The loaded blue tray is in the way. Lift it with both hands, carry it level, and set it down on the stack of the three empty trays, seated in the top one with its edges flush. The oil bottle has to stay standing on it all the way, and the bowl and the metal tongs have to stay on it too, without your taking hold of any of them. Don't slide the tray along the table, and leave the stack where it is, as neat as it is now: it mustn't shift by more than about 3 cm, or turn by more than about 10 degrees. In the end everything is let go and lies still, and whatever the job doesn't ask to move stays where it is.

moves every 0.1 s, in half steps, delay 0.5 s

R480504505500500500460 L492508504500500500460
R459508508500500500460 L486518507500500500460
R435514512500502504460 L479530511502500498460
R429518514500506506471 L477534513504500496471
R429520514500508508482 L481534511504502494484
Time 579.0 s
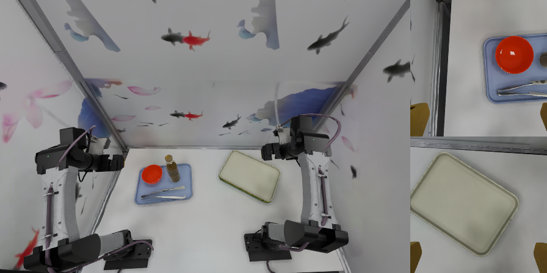C549 R573650352498589546600499505094 L396648342499588547600499503094

R431524514499510510495 L487532509507504490500
R429528514499512512500 L490532507511504489500
R427532516499512514500 L492534508511504489500
R449524511497512510500 L500520504511504491500
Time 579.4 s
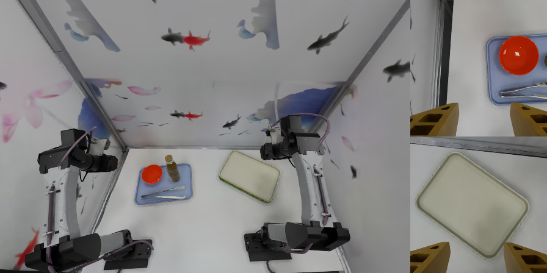C549 R565651353495589546599500510037 L393652343499589546600499505036

R449528511497512512500 L502520504511504489500
R441530514499510514500 L500524506513502487500
R427538514497506518500 L498532508513500485500
R447532509495506514500 L502522506511502489500
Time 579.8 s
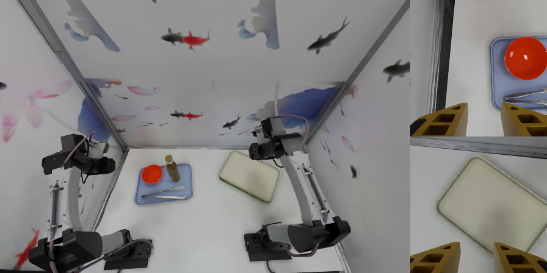C549 R549655356490588547599506511026 L389661345502588547600494507026

R447534507495506516500 L504522504511502487500
R435534508497506518500 L504524506515502487500
R423542509497504522500 L504532506515500483500
R442536504495504518500 L506520504511502487500
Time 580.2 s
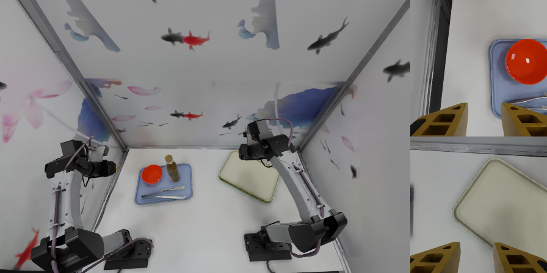C549 R539659358484587547599512510026 L387668346506586550599489508026

R444540503493504518500 L508520504511502485500
R436542504495502520500 L506524508515500485500
R424550505495500522500 L506534506515498481500
R444544499491502517500 L510522505511500485500
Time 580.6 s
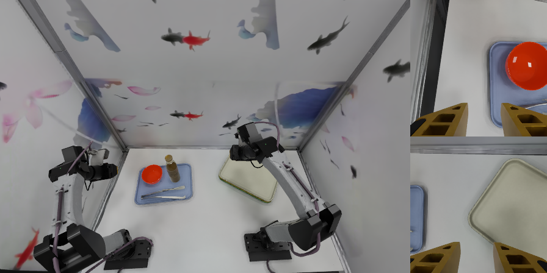C549 R529664361478585549598519510026 L386674347510584554598483509026

R446544499491502517500 L512518505511500485500
R438546502495502520500 L509522509515498485500
R426556502495500520500 L510534505513498481500
R446550495491500513500 L510522501511498483500
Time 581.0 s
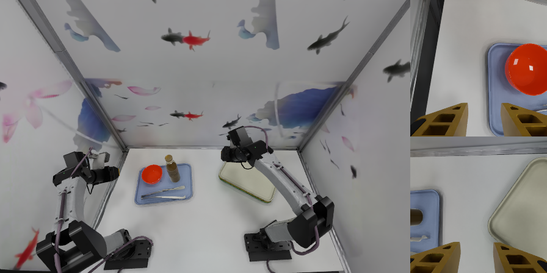C549 R521669362472582549596527510026 L386680347514581556597477509026

R450552495489502513500 L512520503511498485500
R444552501493502516500 L514524507511500485500
R434562498493500516500 L516534505509498483500
R452556491491500511500 L512524505507498484500
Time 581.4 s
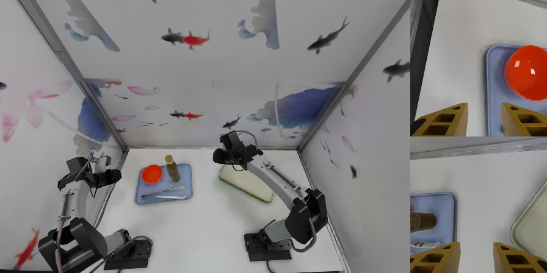C549 R509676364463579549592537511026 L387687348518578560595470509026

R454556491491500509500 L514528503505498486500
R450556497495502510500 L514534505507500488500
R444566495493500510500 L516540503505500486500
R461562490492502506500 L518532501503500486500
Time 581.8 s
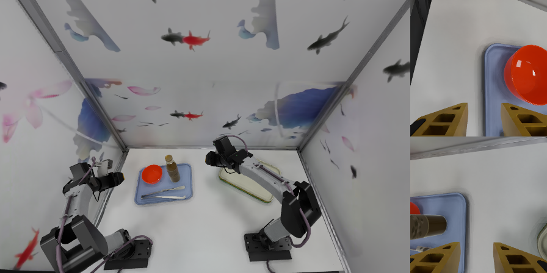C549 R501683365458577549590542511026 L388692348521574563594466509026

R469554490492502504500 L518524501503500490500
R472544494 L518518505504502492500
R474544494 L518518503502502492500
R480544493 L518518503502502492500
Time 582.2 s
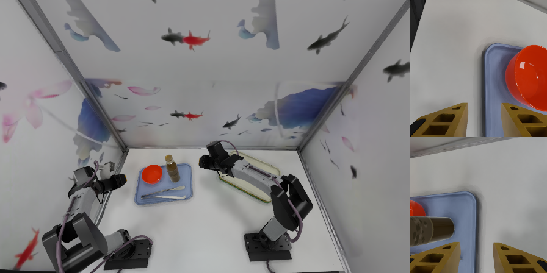C549 R491692366452574548587548512026 L389699349523572566592462509026

R484536493 L518514503502502494500
R488530495 L516510503502504494500
R490526497 L516508503502504494500
R492526498 L514508505
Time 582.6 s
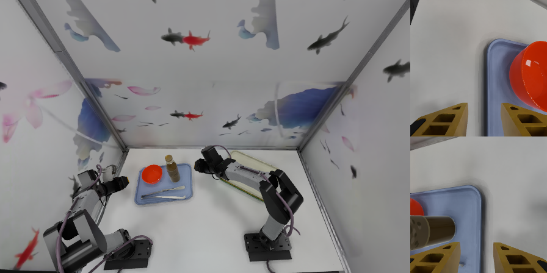C549 R486699365451574546586550512026 L390703349523571567591460511026

R492526498 L514508505
R492526498 L514508503
R494522498 L514506503
R498518498 L512502503
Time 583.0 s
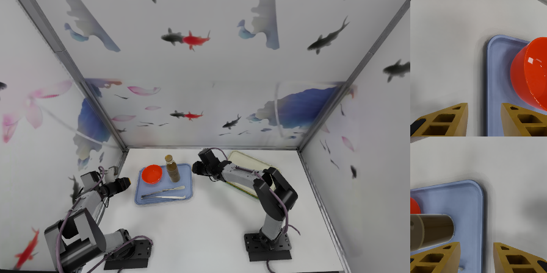C549 R483703365450574545585551511026 L391705349524570567591459511026

R500514498 L510500505
R500510498 L510498505
R500510498 L510498505
R500512498 L510498503
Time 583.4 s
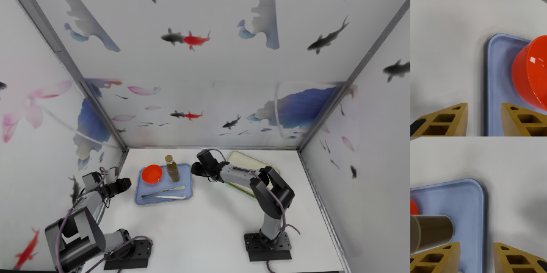C549 R482705365450574545586551511026 L391707349524570567590459511026

R500512498 L508498504
R500510498 L508498504
R502512498 L508498504
R500512498 L508496504
R500512498 L508496504
R502512498 L508498502
R500512498 L508498502
R500510498 L508498502
R502512498 L508498502
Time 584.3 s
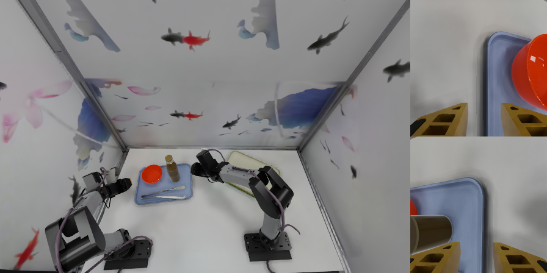C549 R482705365450574545586551511026 L392707349525570567590458511026

R502512498 L508498502
R500512498 L508498502
R500510498 L506498500
R500510498
R500510498
R500510498
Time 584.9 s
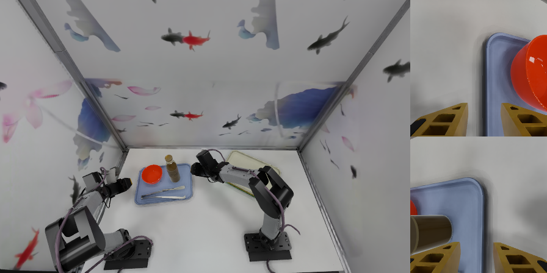C549 R482705365450574545586550511026 L392707349525570567590458510026

R500510498
R500510498
R502508498
R502504498
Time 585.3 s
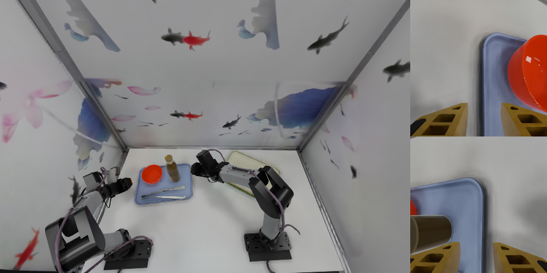C549 R482706365451574545586550511026 L393707349526569567590457509026

hold
hold
hold
R490520499 L510518503
R480538499 L520534505
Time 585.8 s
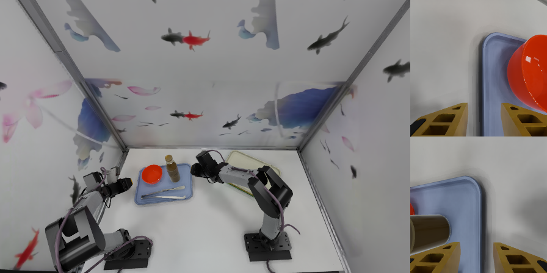C549 R482707364451575545586550510026 L393707349527569567590457509026

R476554495 L524550503
R480556493 L520554499492498500500
R482544495 L514550497492496500500
R488528499 L506536498494494502500
R490522499 L502530498494494502500
R492520502 L500526500496494502500
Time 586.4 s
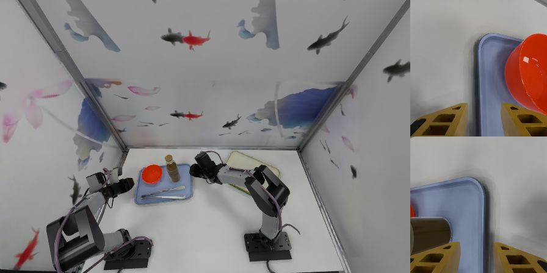C549 R479711364451574546586551511026 L396710351528567569590457505026

R492520502 L500526500496496502500
R492518500 L500526498496496502500
R492514502 L498522498496496502500
R492512502 L498520498496496504500
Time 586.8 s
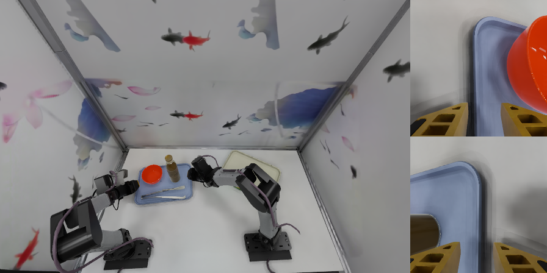C549 R476717364451575545586550510026 L399716350529568568590456506026

R490512501 L498520498496496504500
R492508504 L498518500496496504500
R494508502 L494514500496496502500
R498508502 L492510500
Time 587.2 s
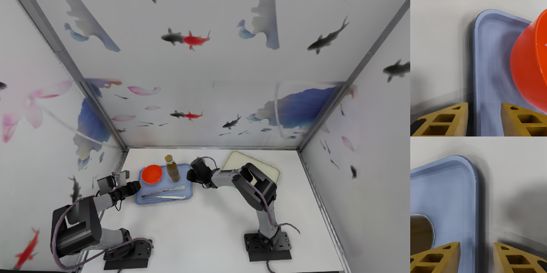C549 R475720363451575545586550510026 L400719351529568568590456506026

R498508502 L492510500
R498508500 L492510498
R498508500 L492510498
R498508500 L492510498
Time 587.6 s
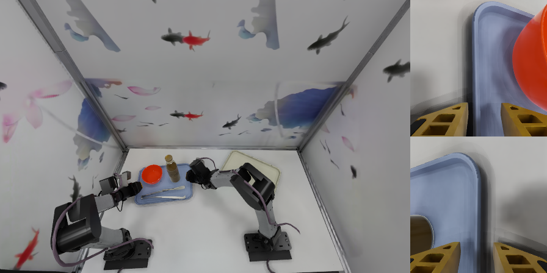C549 R474721363451574546586550510026 L401721351529568567590456506026

R498508502 L492510498
R498508502 L492510498
R498508500 L492510498
R498508500 L492510498
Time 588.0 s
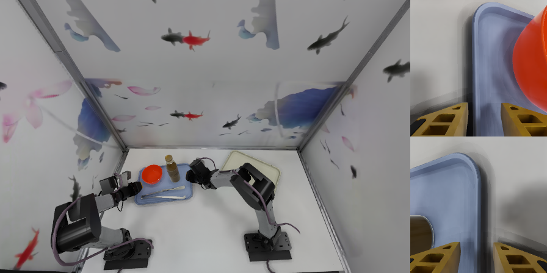C549 R474721363451574546586550510026 L401721351528568568590456506026

R498508502 L494510496
R498508500 L494508496
R498508500 L494508496
R498508500 L494508496
R498508500 L494508496
R498508500 L494508496
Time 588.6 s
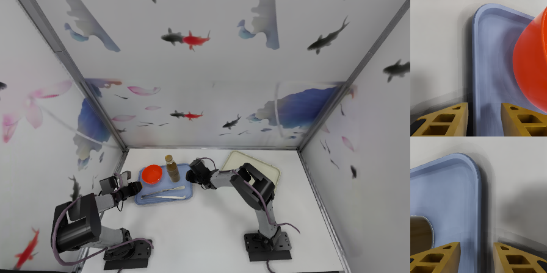C549 R474721364451574546586550510026 L401721351528568568590456506026

R498508500 L494508496
R498508500 L494508496
R498508500 L496508496
R498508500 L498508496
R504498500498500498487 L490498495496496502487
R510490501496500498487 L482488495496496502487
R508486500498500498480 L484486499498496502481
R504482502498500500486 L488482505504498504486
R502482502500500502492 L489482509506500504493
R502482504500500502492 L489482509506500504493
R504482504500500502492 L489482509506500504493
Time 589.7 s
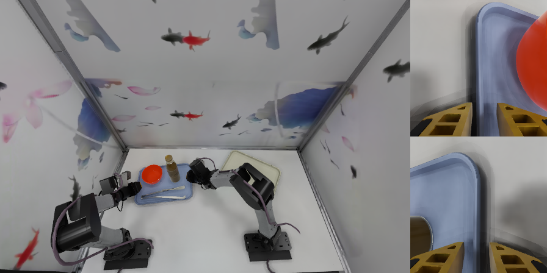C549 R474722363452575546586550510017 L401721350527569567590457508017

R493472510504500504492 L491476517510500505493
R483460515506500508492 L490468525514502505493
R479438521509500511492 L490452531518502505493
R474416528513500515492 L488434539522502505493
R470392530515500517492 L487412543526502508493
R470370532517500519492 L487390547528504508493
R488356531519504519492 L505374554532506506493
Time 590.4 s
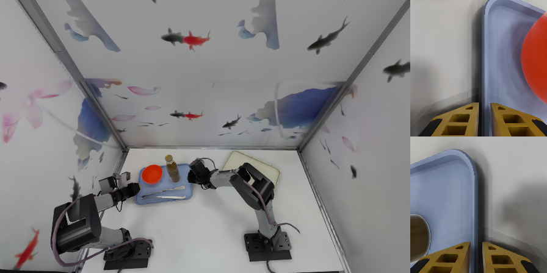C549 R474722363452575545587549509008 L400722349527571565590457510008

R492358532521504521492 L506384558534508504493
R508352527521506519492 L520380559534508502493
R529360520519508519492 L543384559530510498493
R551362515519508519492 L562382560530512498493
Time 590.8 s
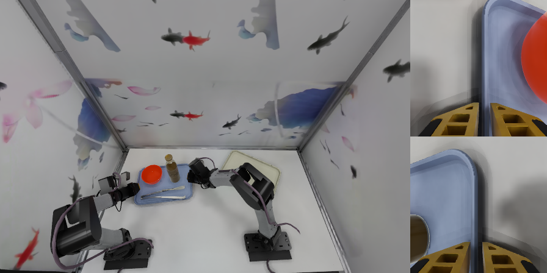C549 R473721363453577543587548509008 L400720348526573563590458512008

R557370511519510519492 L570384560528512496493
R564380508517510519492 L575392557526512494493
R566390506517510517492 L579398555525512491493
R570394504515510517492 L585398555525512491493
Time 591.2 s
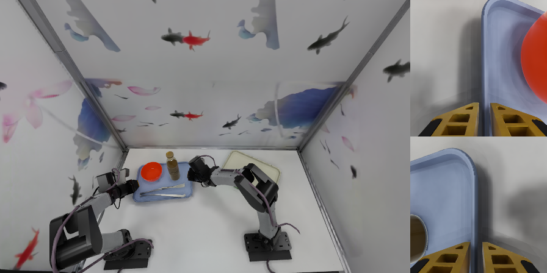C549 R477715363455577544588547507008 L402712350526572565591460508008

R550400507515506517492 L565402548525508491493
R552406507517506517492 L567406550525508491493
R560412506515508517492 L575408549523510491493
R574412502515510515492 L589408551521512489493
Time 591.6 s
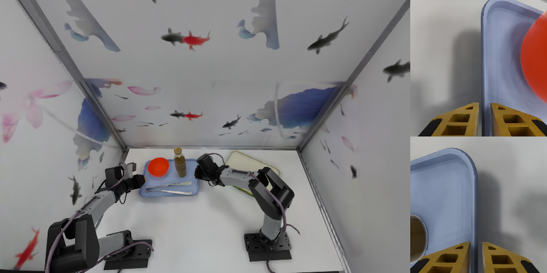C549 R487709362457577548588547502008 L412706354529571564592460502008

R550416507515506515492 L565414548523508489493
R552422505515508515492 L569422546521508489493
R562428504515508513492 L579426545519510489493
R578428501513512513492 L593426550517512489493
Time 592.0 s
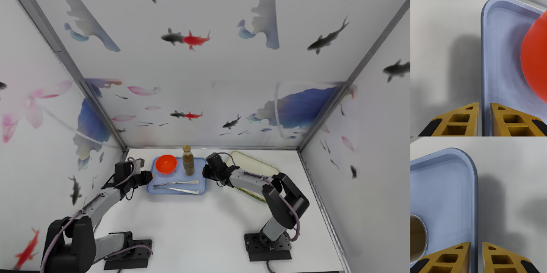C549 R499705361460577550588547497008 L424702357533571563592460496008

R580424503515510513492 L597424552517512489493
R580426503517510513492 L597426550517512489493
R578432501517510511492 L593432546517510489493
R578436499515510511492 L594436544515510489493
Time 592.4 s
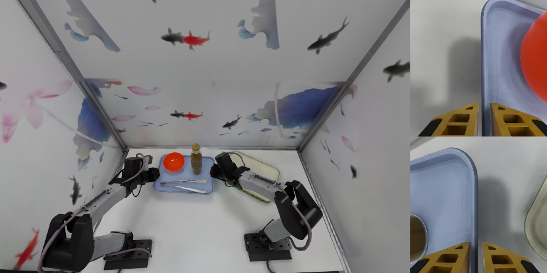C549 R510702359463577552588547492008 L435700360536571560591460492008

R580436501515512509492 L596438544515512491493
R578438503517512509492 L594438544515512491493
R578440503517512509492 L594438542515512491493
R580442501517512509492 L594440540515512491493
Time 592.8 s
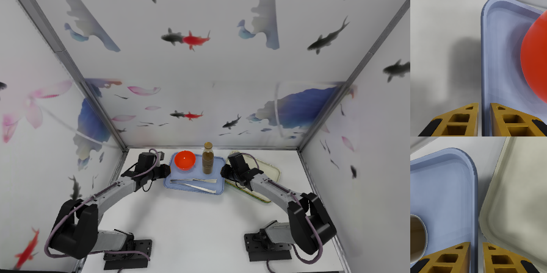C549 R523700358467578553587546486008 L448698363541572557590459487008

R578442501518512507492 L592442540515512491493
R578442503518512507492 L594442540514512493493
R580442503520512507492 L594442540514514493493
R580444505520512507492 L594444540514514493493
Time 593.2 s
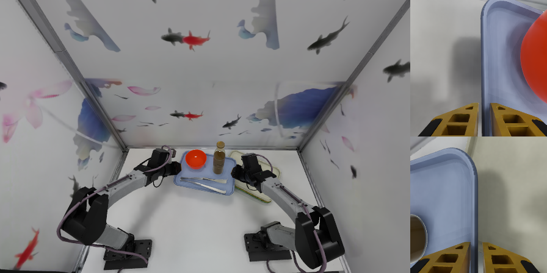C549 R538699356472580554586545478008 L463698367545572552589458481008

R578446503520514505492 L594446540516514493493
R578448505520514505492 L594448540514514493493
R580448505522514503492 L594448540514514493493
R580448505522514503492 L596448540516514493493
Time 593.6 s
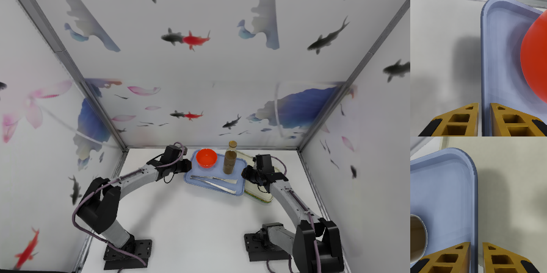C549 R551699353475581554585545472008 L478698369549573548587458476008

R578450507522514501492 L596450540517514491493
R578452509522512501492 L594452540517512491493
R553452513522508501492 L566452532515508491493
R553454513520508501492 L566456532513508491493
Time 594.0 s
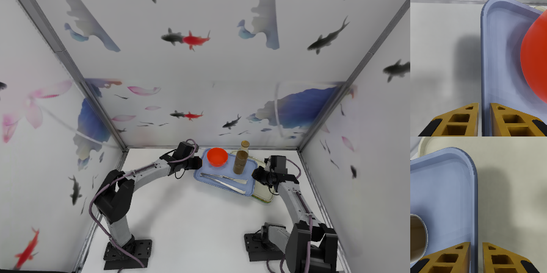C549 R564699351478581554582545466008 L492698373552574544585458470008

R559456514520510501492 L576454535515510491493
R569456514522510501492 L586456537515510491493
R567458518522510499492 L584458537515510489493
R561454522524508499492 L574454537515508489493
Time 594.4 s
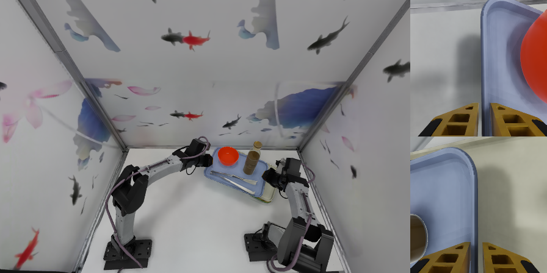C549 R575700350482581556580545461008 L504698376555573541583458464008

R553450525526506498492 L566452536517506487493
R540446528526502498492 L548446531515504487493
R532448530526502498492 L538448528515502487493
R526452530526500498492 L534452528515502487493
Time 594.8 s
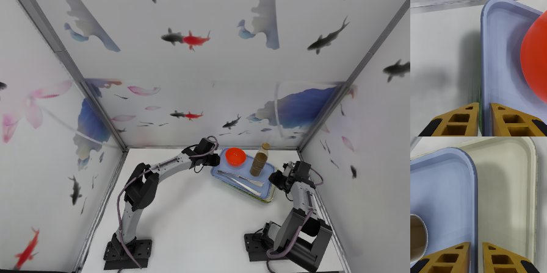C549 R585703347485582556576546454008 L516702378556574537581458459008

R526454530526500498492 L532454528515502487493
R524454528526500498492 L530456526515502487493
R519458525524500497492 L527458524513502489493
R515460525524500497492 L521460521513502489493
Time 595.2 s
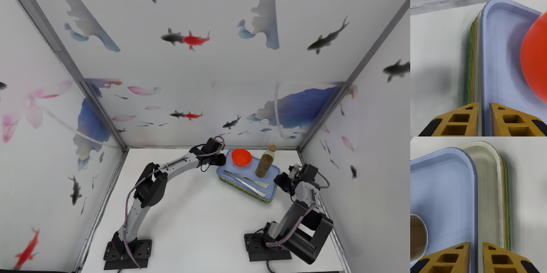C549 R590706346486582556575545452008 L522704379557574535580458457008

R511466523524500499492 L519464519513502489493
R509468521522500499492 L515468517511502489493
R507466518520500499492 L515468515509502489493
R507464518520500499492 L513466513509502491493
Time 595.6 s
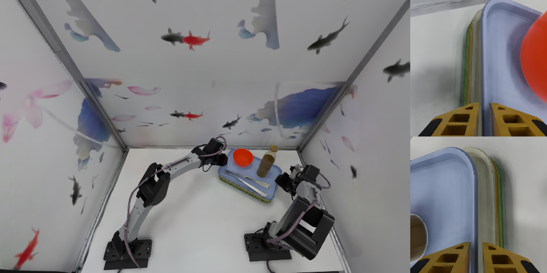C549 R593707347487581557575545452008 L525706381558573535579458456008

R507462516520500499492 L513464513509502491493
R507460516520500499492 L513462513509502491493
R507458518520500499492 L513462513509500489493
R507458518520498499492 L513462513509500489493
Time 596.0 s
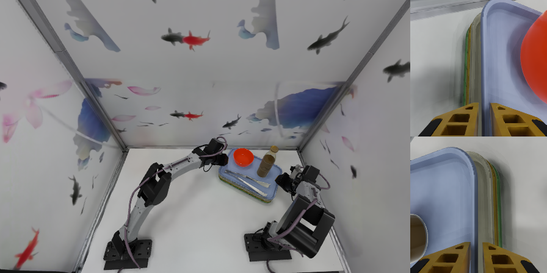C549 R593708348488580558575546452008 L526707381558572537579459455008

R507458518520500499492 L513462511509500489493
R507458518520500499492 L513462511509500491493
R507458516518500499492 L511462511507500490493
R507458516518500499492 L511462511509500491493
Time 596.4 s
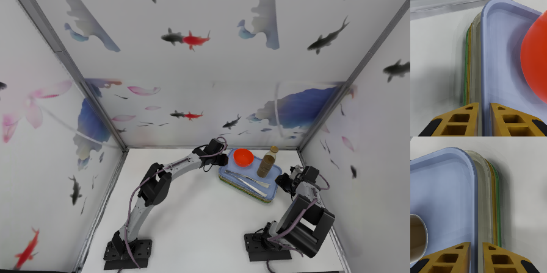C549 R593709348488580558575546452008 L526707382558572537579459455008

R507458516518500499492 L511462511509500491493
R507458516518500499492 L511462511507500490493
R507458516518500499492 L511462511507500490493
R507458516518500499492 L511462511509500491493
R507458516518500499492 L511462511509500491493
R507460516518500499492 L511462511507500490493
R505460516518500499492 L511462511507500490493
R503464516516498499492 L509462513507500490493
R503464516516498499492 L509464513507500490493
R503464516516498499492 L509464513507500490493
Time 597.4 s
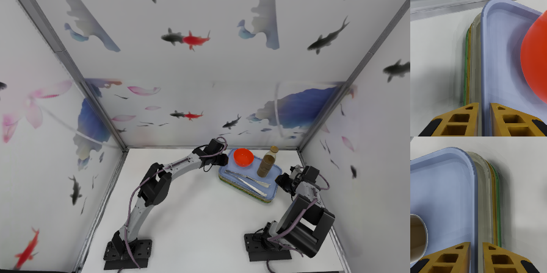C549 R593708348488580559575546453008 L526707382559572537579459454008

R503464516516498499492 L509464513507500490493
R501464516516498499492 L509464511507500490493
R501466516514498499492 L507464512507500490493
R501466516514498499492 L507466510506500492493
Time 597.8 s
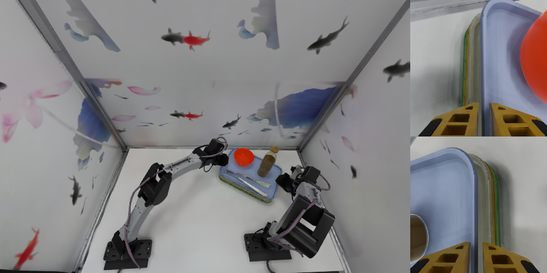C549 R594708348488579559575547453008 L526707382559572537579459454008

R501468516514498499492 L507466510506500492493
R501468516514498499492 L507466510506500492493
R501470518516498499492 L507472510507500490493
R503474520518498497492 L507476512509500489493
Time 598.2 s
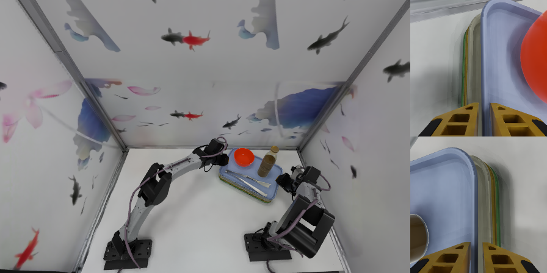C549 R594708348488579560575547453008 L527706382559571537579459454008

R501480520518498495492 L507486510511500487493
R497492512516498497492 L502496506509500489493
R494500508512498499492 L500502502504500492493
R494502508510498501492 L498500502
R493500510510498503492 L500498502
R495504510508498502492 L500500502
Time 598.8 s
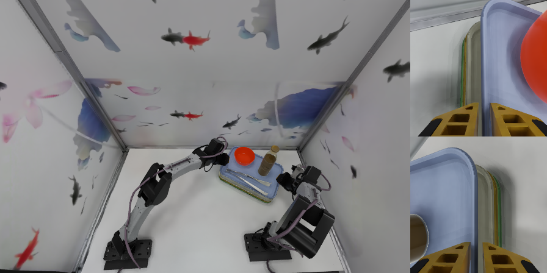C549 R595707350490576564576547456008 L528706383561568541577458452008

R494510504504498502492 L498506498498500498493
R494516500498498504492 L496512496496500500493
R494518496496500504492 L496516494496500502493
R496520494494500502492 L496520494496500504493
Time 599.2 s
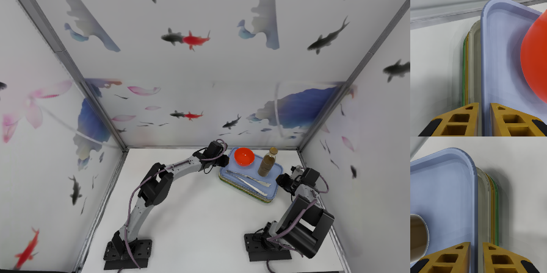C549 R595709350491575565577547457008 L528709383563566542577458452008

R496518494 L496516494
R498518494 L498516494
R498522492 L498520492
R499522490 L499522490
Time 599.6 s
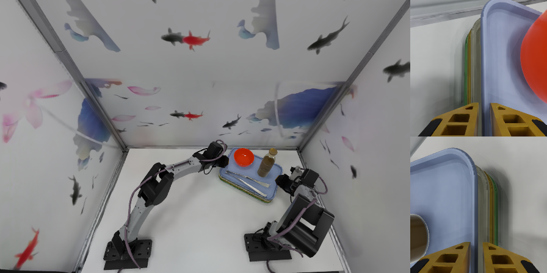C549 R595710350491575565577547457008 L527710383562566542577458452008

R499526486 L499526486
R499530482494500500492 L499532482
R499528482492500500492 L499530482
R497530482490500501492 L497530482494500502493
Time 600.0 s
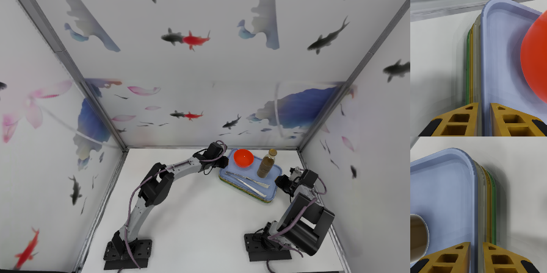C549 R595712350490575565576547456008 L527711383562567541577459452008

R499528482490500499492 L495530484494500504493
R499530482490500499492 L495530484492500504493
R499530482490500499492 L495530484492500504493
R499530482490500499492 L497530484494500504493
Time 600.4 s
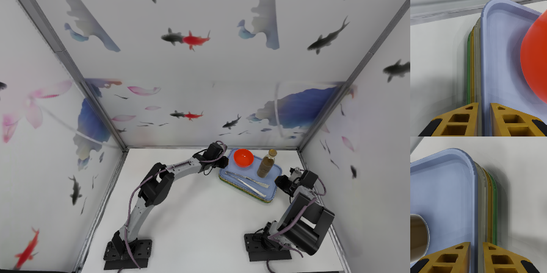C549 R595712350490574566576548457008 L527712383562566543577459452008

R499528482490500499492 L497530482494500504493
R499530480490500499492 L495530484492500504493
R499528482490500499492 L495530484492500504493
R499528482490500499492 L495530484492500504493
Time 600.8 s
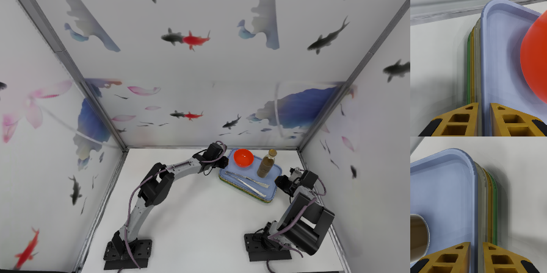C549 R595712350490574567576548457008 L527712383562566543577458452008

R499528482490500497514 L503506486498502500514
R501526482488502497512 L511482489502502496513
R501520486488502497509 L511478489502502496509
R496516492488500497500 L512472493
R498500494488500497500 L510458495
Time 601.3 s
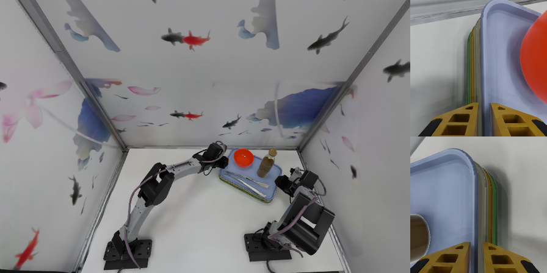C549 R595712350490574567576549458008 L527712383562565543577458452008

R502486494488500499500 L510442497
R518460495492500496500 L508414504504504492500
R528440498498500492500 L505388512507504490500
R530428496501498490500 L507370512509504489500
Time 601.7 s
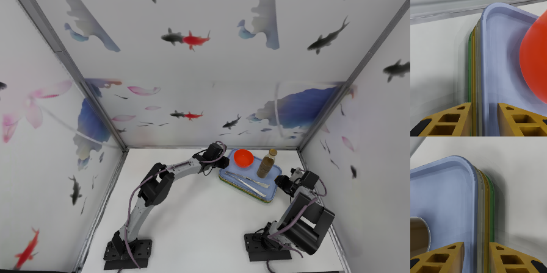C549 R596712350491574567576548457019 L527712383562566543577458452020

R524424495501496490500 L503356516513504487500
R514428499503494490500 L505352516513504485500
R510430501503494490500 L505360512513504485500
R504444500500494492506 L510378507513506487506
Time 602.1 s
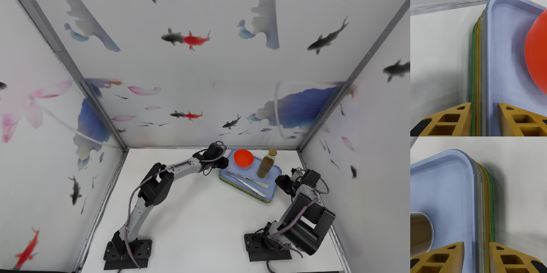C549 R596708348489577563574549453019 L525712382559570540579460454020

R502456500500496492506 L508396502511506489506
R500474500500496494500 L508416500509506489500
R498484500498496496500 L508426500509506489500
R498490500 L506432500509506489500
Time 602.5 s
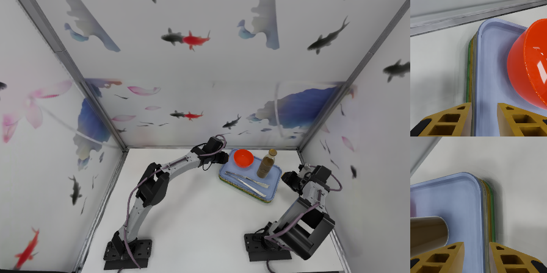C549 R599697347490577563574548453019 L525699384559570541579460454020

R498492498498496496500 L508432500509506489500
R498494498498496496500 L506432500509504489500
R498496498498496496500 L506434500509504489500
R498496498 L506434500509504489500
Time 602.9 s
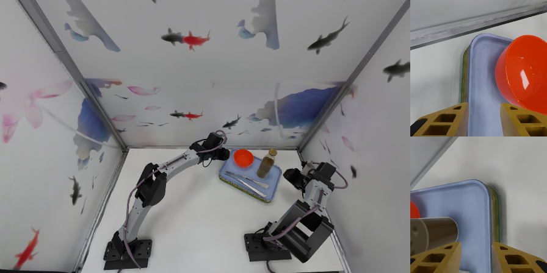C549 R600693347491576564575548454025 L525695384559569541579460454025

R498496498 L506434500509504489500
R498496498 L506434500509504489500
R498496498 L506434500509504489500
R498496500 L506440502509504491500
R500496500 L506456502506504492500
L504480502
hold
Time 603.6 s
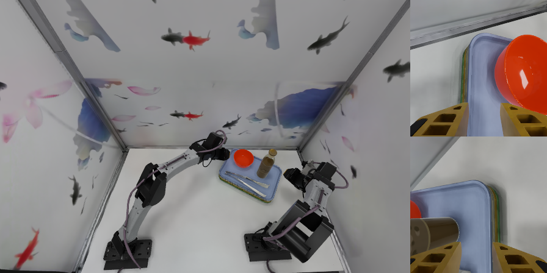C549 R600692347491576564575548455025 L525694384560569541579459454025

hold
L500504500
hold
L500504500
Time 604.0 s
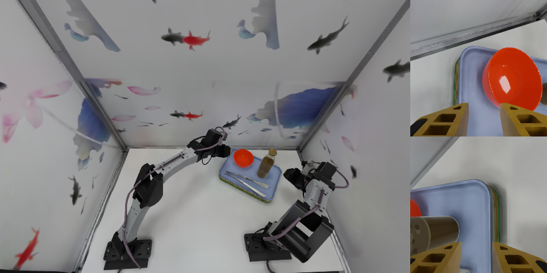C549 R600692347490576564576547455025 L526686384563565543576457451025

hold
L500504500
hold
L500504500
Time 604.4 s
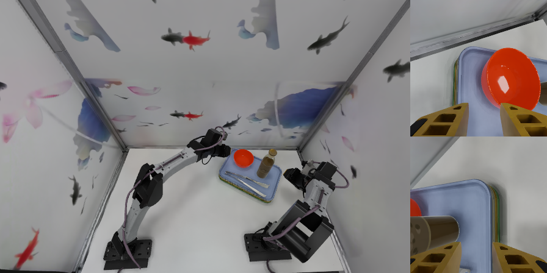C549 R600692347490576564576547455025 L526686384564564542576457451025

hold
L500504500
L500504500
L500504500
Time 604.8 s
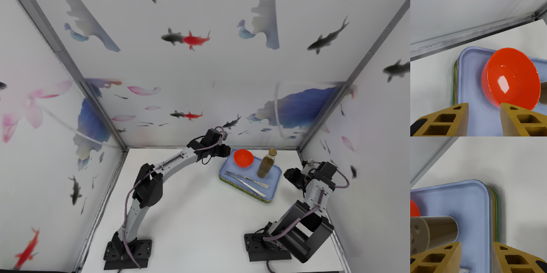C549 R600692347491577564576546455025 L526686384564564542576457451025

L500504500
L500504500
L500504500
L500504500
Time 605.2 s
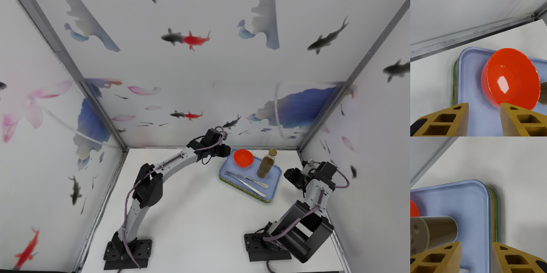C549 R600692347491577563576546455025 L526686384564564542576457450025

L500504500
L500504500
L500504500
L500504500
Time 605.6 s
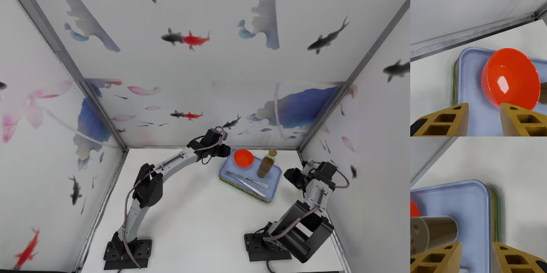C549 R600692347491577563576546455025 L526686384564564542576457450025

L500504500
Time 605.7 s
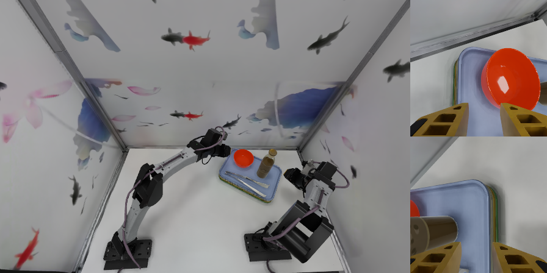C549 R600692347491577563576546455025 L526686384564564542576457450025

done
